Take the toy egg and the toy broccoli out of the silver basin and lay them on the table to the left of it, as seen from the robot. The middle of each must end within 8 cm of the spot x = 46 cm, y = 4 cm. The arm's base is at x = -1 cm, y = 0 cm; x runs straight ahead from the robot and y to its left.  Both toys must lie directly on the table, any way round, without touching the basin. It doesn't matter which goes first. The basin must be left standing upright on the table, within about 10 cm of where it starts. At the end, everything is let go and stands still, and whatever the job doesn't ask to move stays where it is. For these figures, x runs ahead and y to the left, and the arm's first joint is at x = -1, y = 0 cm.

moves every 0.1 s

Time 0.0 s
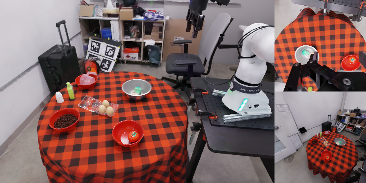C536 R559564449495600505505505400083e679495419

R491509507500495500492
R481518515500491499492
R480520516500490499494
R476526520500488498500
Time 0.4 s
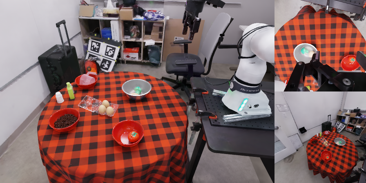C536 R556568452494600504511504401075e675492421

R473529522501486498500
R469531525501484499500
R474524521501487499500
R474524521501487498500
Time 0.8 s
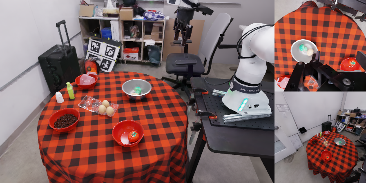C536 R549577457494600503523504403075e665486425

R472524523501486498500
R469527525501484499500
R474523522501487499500
R473525523501486498500
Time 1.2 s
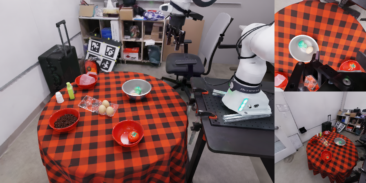C536 R542585462495600502535503406075e654481429

R472527524502485498500
R469530526502484499500
R474524522502487499500
R473527522501487499500
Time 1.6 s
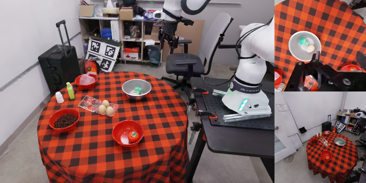C536 R536593468496600502547504412075e641479432

R471528521501486499500
R469532522500485499500
R474526518499488499500
R473528519500487499500
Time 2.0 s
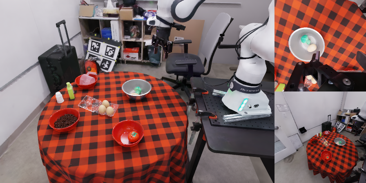C536 R529602473496600502558504419075e627478434

R471530520500486499500
R469534521500485499500
R474528518500488499500
R473531519500487499500
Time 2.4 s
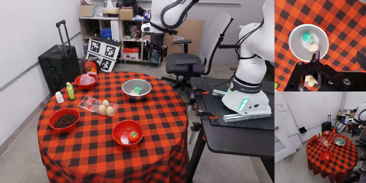C536 R523611478498600501568503427075e612480434

R472532520500486500500
R470536521500485500500
R475529519501488500500
R476532520501488500500
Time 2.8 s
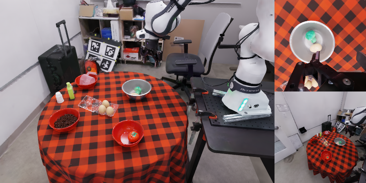C536 R517620482498600501577502436075e598484433

R475534520500487500500
R473538520500485500500
R477532518500488500500
R477535517500487500500
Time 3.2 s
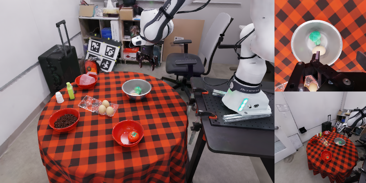C536 R512630487500600501584501446075e587490435

R476537516499486501500
R474539517499485501500
R478533515499488501500
R480531514499490501500
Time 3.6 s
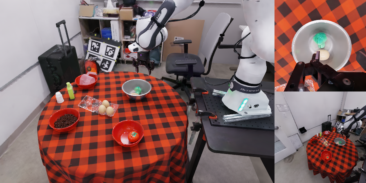C536 R508640491501600501590500457075e577498438

R481527511499491501500
R482524509499491502500
R484520508499492502500
R486517507499493502500
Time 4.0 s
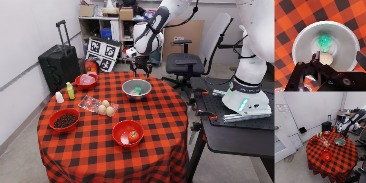C536 R505647493501600501594499465075e572503440

R488514506499495502500
R489511505499496502500
R490510504498496502500
R490509503498496502500
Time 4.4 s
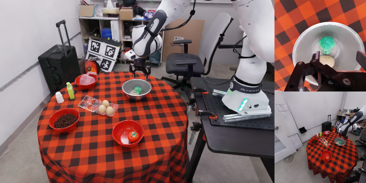C536 R503651494502600501595499468075e570506442

R491509503498496502500
R492508503499497502500
R492505502499498502500
R493503501499498502500
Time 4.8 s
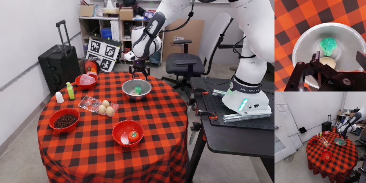C536 R502653495502600501596498471075e568508443

R494501501499499503500
R494500501499499503500
R495499501498499502500
R496500500
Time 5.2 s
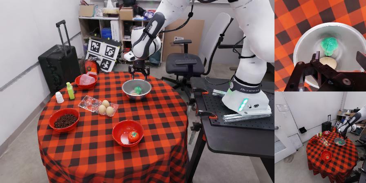C536 R502653495501600501596499471075e568508443

R496500501
R498500500
hold
hold
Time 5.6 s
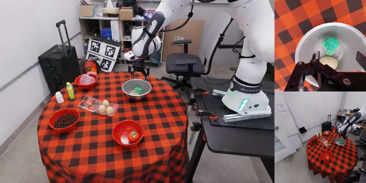C536 R501653495500600500596500472075e569508444

hold
hold
hold
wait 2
R499514500
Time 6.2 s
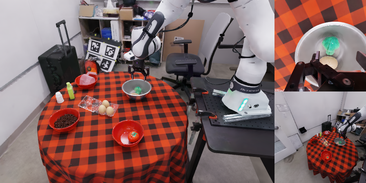C536 R501653495500600500596500472075e568509444

R497529500
R496538501
R495542502
R495538504
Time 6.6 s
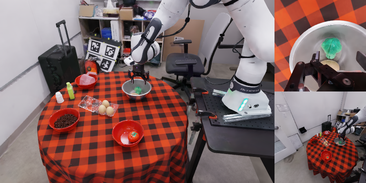C536 R501663494501600499596498472075e565514446

R495531504
R495523504
R495514504
R495510503
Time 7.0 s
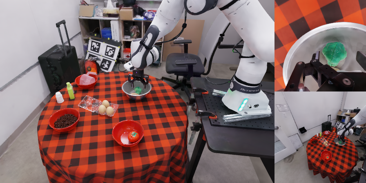C536 R501670494502600499596498471075e562520447

R496509503
R497509502
R498510502
R498509502
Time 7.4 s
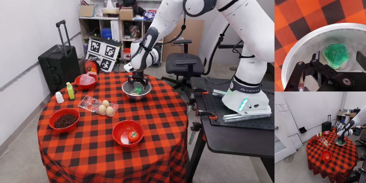C536 R500673494501600499596498471075e561522448

R498509502
R498508502
R498505502
R498503502
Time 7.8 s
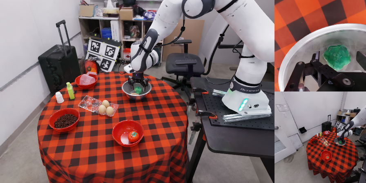C536 R500675494501600499596498471075e560523449

R497501502
R497500502
R498500501
hold
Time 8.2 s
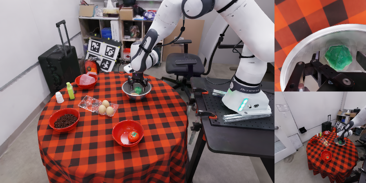C536 R500675495501600499596499472075e560524449

hold
hold
hold
hold
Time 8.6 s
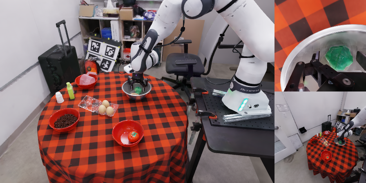C536 R499675495500600500596500472075e560524449

hold
R501500500500500500460
R501500500500500500460
R501500500500500500460
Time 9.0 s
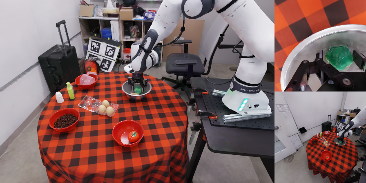C536 R499675495500600500596500472058e560524449

R501500500500500500460
R501500499500500500460
R501500499500500500460
R501500499500500500460
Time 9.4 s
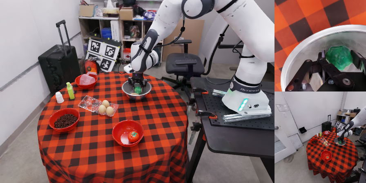C536 R499675495500600500596500472054e560523449

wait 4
R502484497
R502469495
R504450484
R506435472
R510436462
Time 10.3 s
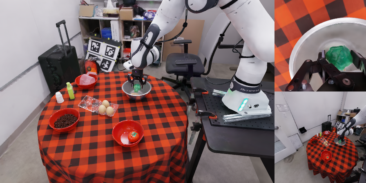C536 R498666492497600500596503472054e563517447

R515443458
R517461469501501497490
R517476483501501496490
R515487495501502496490
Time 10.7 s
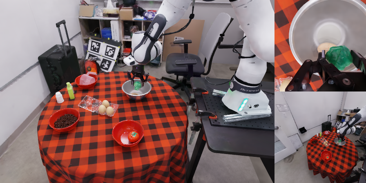C536 R499656482497600498596503473054e569507441

R512492502502502496490
R509493504502502496490
R506492503502501497490
R504492500
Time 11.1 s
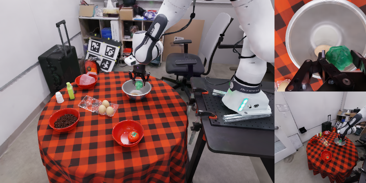C536 R501655483499600500596501472054e569507441

R502492499
R502495498
R501497499
hold
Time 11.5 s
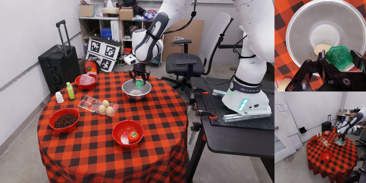C536 R502653483500600500596500472054e570505440

hold
R500502501
R499502501
R499502501
R499502501
R499502501
R499502501
R499501501
R499501501
R499501501
R499501501
R499501501
R499501501
R499501501
R501496488
R503491475
R506488461
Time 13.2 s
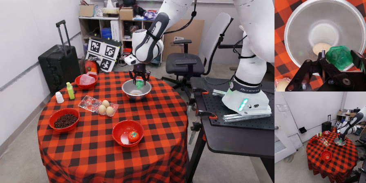C536 R502653481500600500596500472054e570505439

R508485449
R510483445
R512486445
R513489446
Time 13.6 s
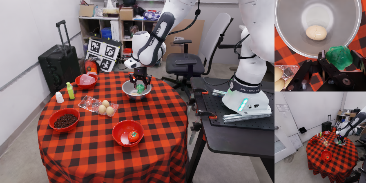C536 R504651466501600500596499473054e572501433

R514492449
R514496450
R513500450
R512502451
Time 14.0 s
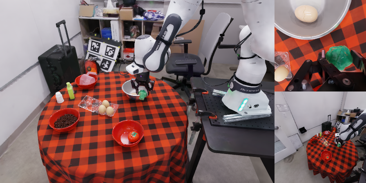C536 R507652451501600500596499473054e574499428

R511506452
R511510453
R510512455
R509519459
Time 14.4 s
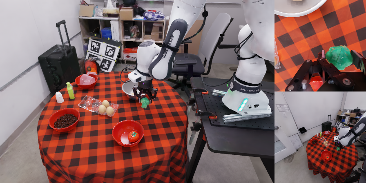C536 R510656437501600500596499474054e574499423

R508526462
R506530466
R504525476
R502524482500503501490
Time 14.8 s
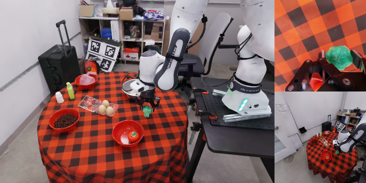C536 R512663428501600500597499474054e570503419

R499522486500503501490
R497521488500503502490
R496520489500503502490
R495516491500503502490
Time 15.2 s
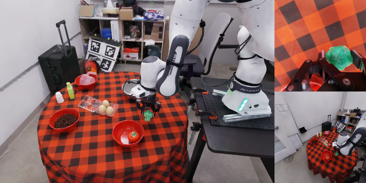C536 R513668425501600501597499474054e567506418

R495514493500503501490
R494513494500503501490
R494512494499503501490
R495512494499503502490
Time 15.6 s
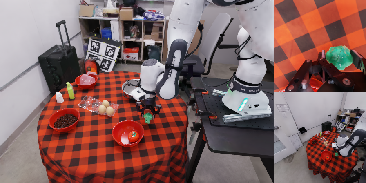C536 R513671425501600501597499474054e565509418

R495511495499503502490
R496510496499503502490
R495510497499503501490
R495507497499504501490
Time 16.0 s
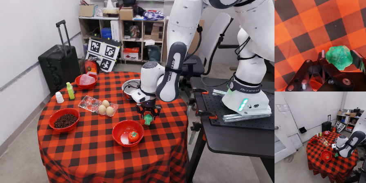C536 R513674424501600501597499475054e564510418

R495505498499504501490
R495504498499503501490
R496503497499503502490
R496503497499503502490
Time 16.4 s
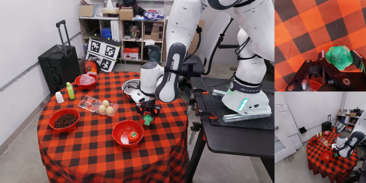C536 R513674424501600501596500473054e563511418

R497502498
R498502499
hold
hold
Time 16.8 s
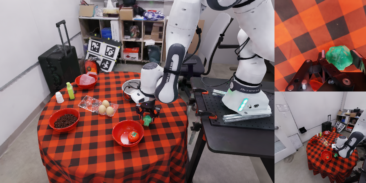C536 R512675423499600500596501471054e563512418

hold
hold
hold
R500499500500499499530
R500499500500499499530
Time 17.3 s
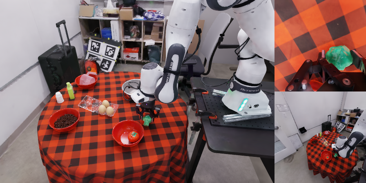C536 R512675423499600500596501471057e563512418

R501499500500499499530
R501500500500499499522
R502500500500499499513
hold
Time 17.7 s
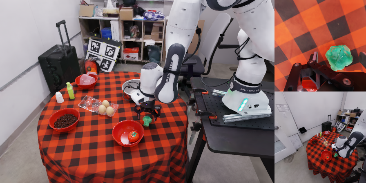C536 R512675423499600500596501472083e563512418

hold
hold
hold
hold
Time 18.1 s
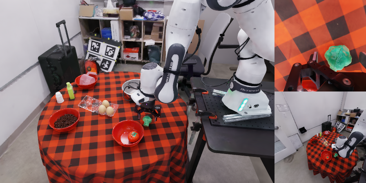C536 R512675423500600500596500472083e563511418

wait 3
R499484502
R499470503
R497450511
R496433518501501500500
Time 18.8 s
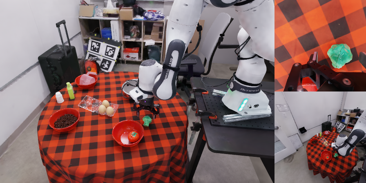C536 R510669425500600500596500471083e566508418

R496436527
R498445534
R499458537501502500500
R499475542
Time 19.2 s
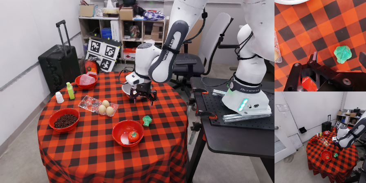C536 R506654434500600500595500470083e574499421

R497486545
R493493547500501500500
R489498548
R485502549500501500500
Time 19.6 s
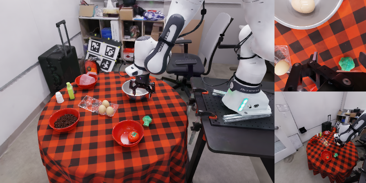C536 R505651448499600500595500468083e575498427

R484506548501501500500
R487508534
R487511533501501499500
R486512534
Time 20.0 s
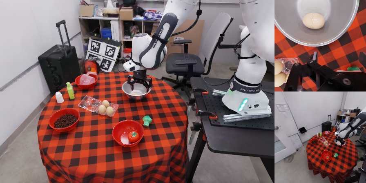C536 R501652459499600500594500466083e573501432

R484511538
R486510534501501500500
R488509531
R490509526
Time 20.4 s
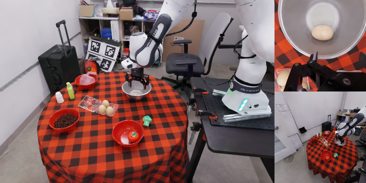C536 R498653469499600500594501465083e570504436

R491508522
R491507519
R492506516
R494506512
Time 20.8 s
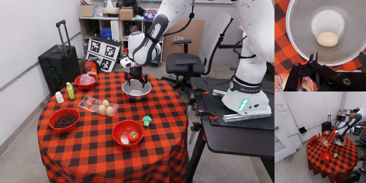C536 R496654474499600500593501464083e568506438

R495505510
R496505510
R496505510500500499500
R496505511
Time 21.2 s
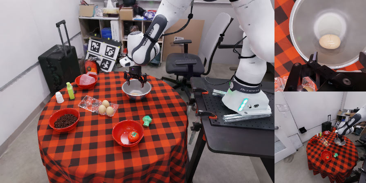C536 R495655477499600500593500464083e568507439

R496505511
R497505508
R498505505
R498504503
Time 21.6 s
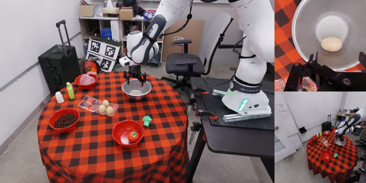C536 R494655478500600500593500464083e567508440

R499504502
R499503502
R499503501
R499503501
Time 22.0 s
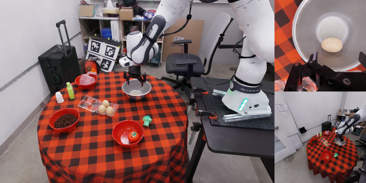C536 R494656479500600500594500465083e567509440

hold
hold
hold
hold
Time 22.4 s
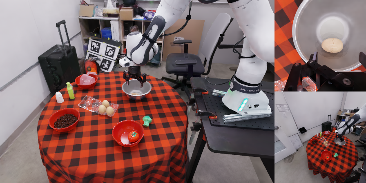C536 R494656479500600500594500465083e567509441

hold
R500514500498501502500
R501527501496501504500
R500535502495501505500
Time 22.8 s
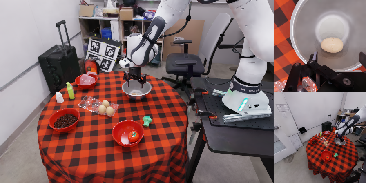C536 R495659478499600498593500464083e566511443

R499538504495500505500
R497534503497500504500
R494528501498499504500
R493522499499499504500
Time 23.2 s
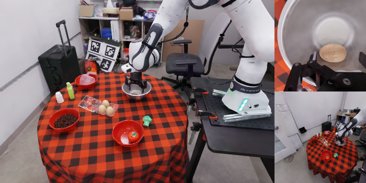C536 R496669479498600495593500463083e564517448

R493514498499499504500
R494512499499499503500
R496510501
R496510501
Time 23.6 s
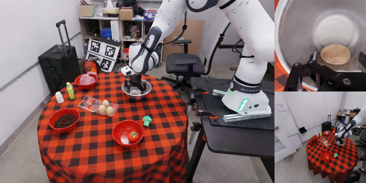C536 R495672479497600494593500463083e563520449

R497511501
R497510501
R497509501
R497508501
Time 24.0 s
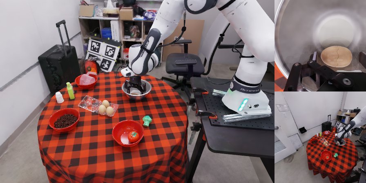C536 R495675478497600494593500463083e562521450

R497506501
R498504501
R498503501
R498502501
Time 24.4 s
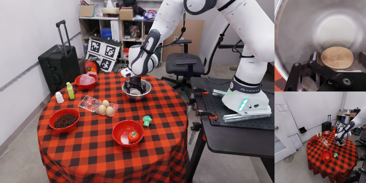C536 R494675478497600494593500463083e561522450

R498502501
R498502501
R499502501
hold
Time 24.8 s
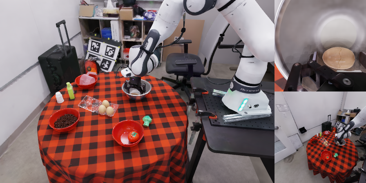C536 R494676479495600494593502464083e561523450

hold
hold
hold
hold
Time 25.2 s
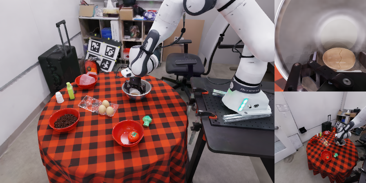C536 R494676479495600494593502464083e561523450

R501499499500500500460
R501499499500500500460
R501499499500500500460
R501499499500500500460
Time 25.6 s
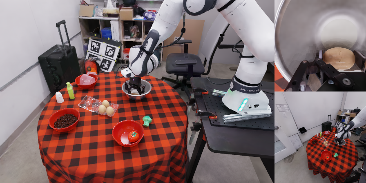C536 R494676479495600494593503464063e561523450

R501499499500500500460
R501499499500500500460
R501499499500500500460
R501499499
R502499499
R502499499
R502499499
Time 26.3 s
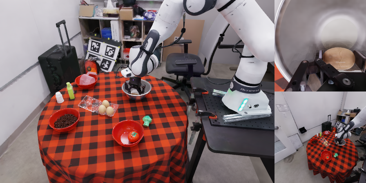C536 R494676479495600494593503464063e561522450

R502486500
R503472500
R505453497
R507437495
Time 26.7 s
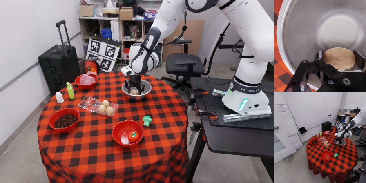C536 R493671479493600494593504464063e563519449

R511436491
R514440488
R514459490500501497490
R513477494501501496490
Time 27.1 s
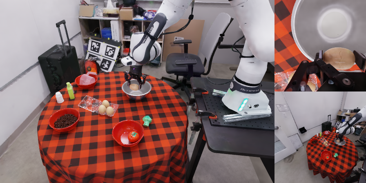C536 R494655476492599492593505465063e570508446

R511490498501501496490
R509497501502501496490
R506498503502501497490
R504497504502501497490
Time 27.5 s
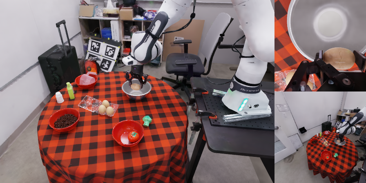C536 R496655475493600493593504465063e571506445

R502496503501501497490
R501496502
R499496502
R498497501
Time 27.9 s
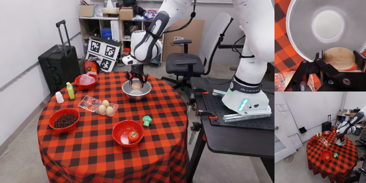C536 R497654476495600494593502464063e571505444

R498499501
R498501500
R498502500
R499502500
R499502500
R499502500
R499502500
R499502500
R499502500
R499502500
R499502500
R499502500
R499502500
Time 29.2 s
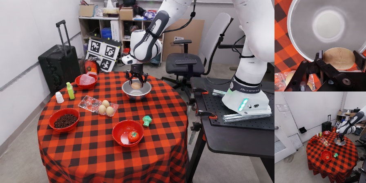C536 R496653476495600494593502464063e571505444

hold
hold
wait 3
R504488493
R507477485
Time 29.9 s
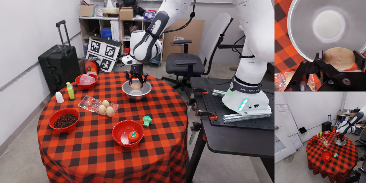C536 R496653475495600494593502464063e571505444

R513472472
R520469461
R526470456
R530481453
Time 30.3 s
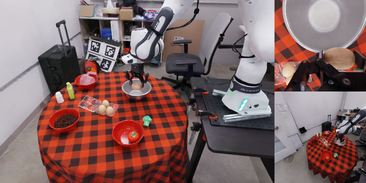C536 R498648466496600493594501465063e575501440

R531492454
R530501456
R527512461
R524520464
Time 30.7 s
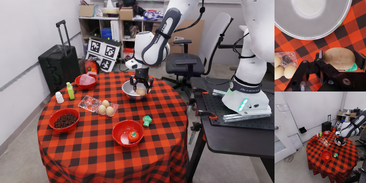C536 R504650453497600493594500465063e576498436

R521524467501501502490
R517531472501502502490
R514538476501502502490
R511540480501502502490
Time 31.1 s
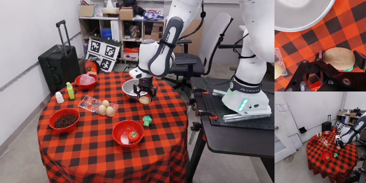C536 R509659444497600493594501466063e573501434

R507531487501502502490
R505527492500503502490
R502523495500503502490
R499520496500503502490
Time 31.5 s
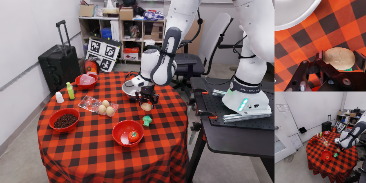C536 R512668441497600494594501466063e568506434

R498519497500502502490
R497514498500502503490
R497512499500503503490
R498510500500503502490
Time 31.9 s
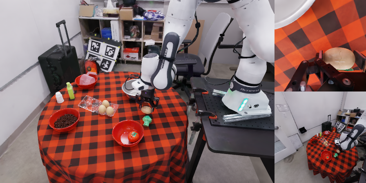C536 R512672440497600494594501466063e565510435

R498510501500503502490
R498510501500503502490
R498508501500502502490
R498507501500502502490
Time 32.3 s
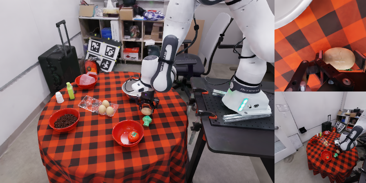C536 R512675440497600494594501466063e564512435

R498507501500502502490
R498504501500502502490
R498503501500502502490
R498501501500502502490
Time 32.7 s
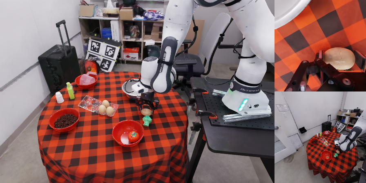C536 R512676440497600494594501466063e563513435

R498500501500502502490
R499500501500502502490
R499500501500502502490
hold
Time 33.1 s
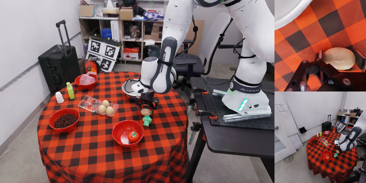C536 R511676440496600494594502465063e563513435

hold
hold
R502499501
R503499501499500500520
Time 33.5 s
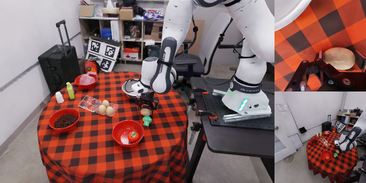C536 R511676440495600494593503463063e562514435

R503499500500499500520
R502499500500499500520
R501499500500499500513
hold
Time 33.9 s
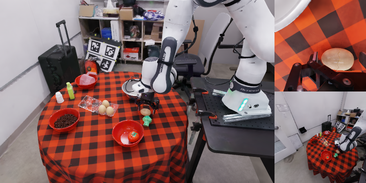C536 R511677440495600494593502464083e563514436

hold
hold
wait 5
R500483501
R500467501
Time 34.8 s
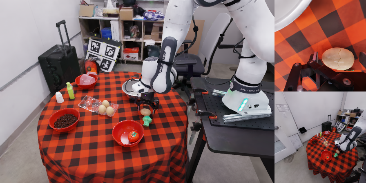C536 R511676440494600494593503464083e564512436

R502446501
R506430501
R510430502
R512437502
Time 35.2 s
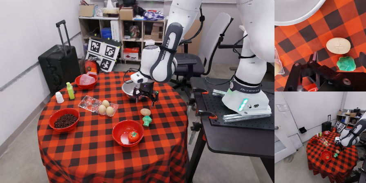C536 R508659441492599493593505464083e572502434

R514458501
R513477500501501497500
R512492499501501497500
R510499500501501497500
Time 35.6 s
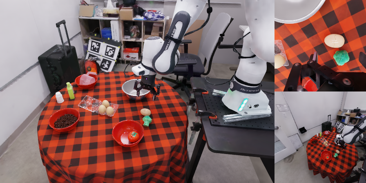C536 R510651441492599493593505465083e579495433

R508501500501501497500
R505500500501501497500
R503499500
hold
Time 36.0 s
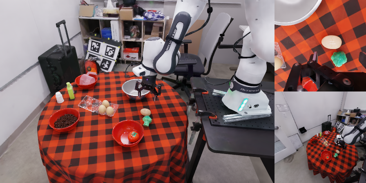C536 R512652441495600493593503464083e579495432

hold
R499498501
R499499501
hold
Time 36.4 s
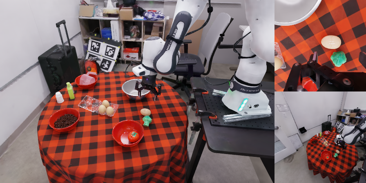C536 R512651441495600494593502464083e580495432

hold
hold
hold
hold
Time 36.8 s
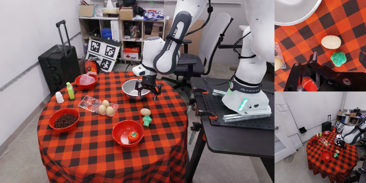C536 R512651441495600494593502464083e580495432

hold
hold
hold
hold
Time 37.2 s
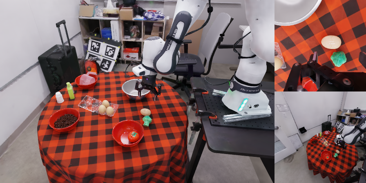C536 R512651441495600494593502464083e580495432

hold
hold
hold
hold
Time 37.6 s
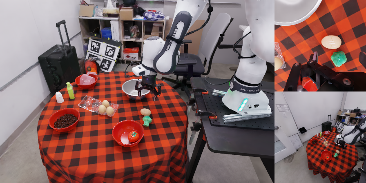C536 R512651441495600494593502464083e580495432

done
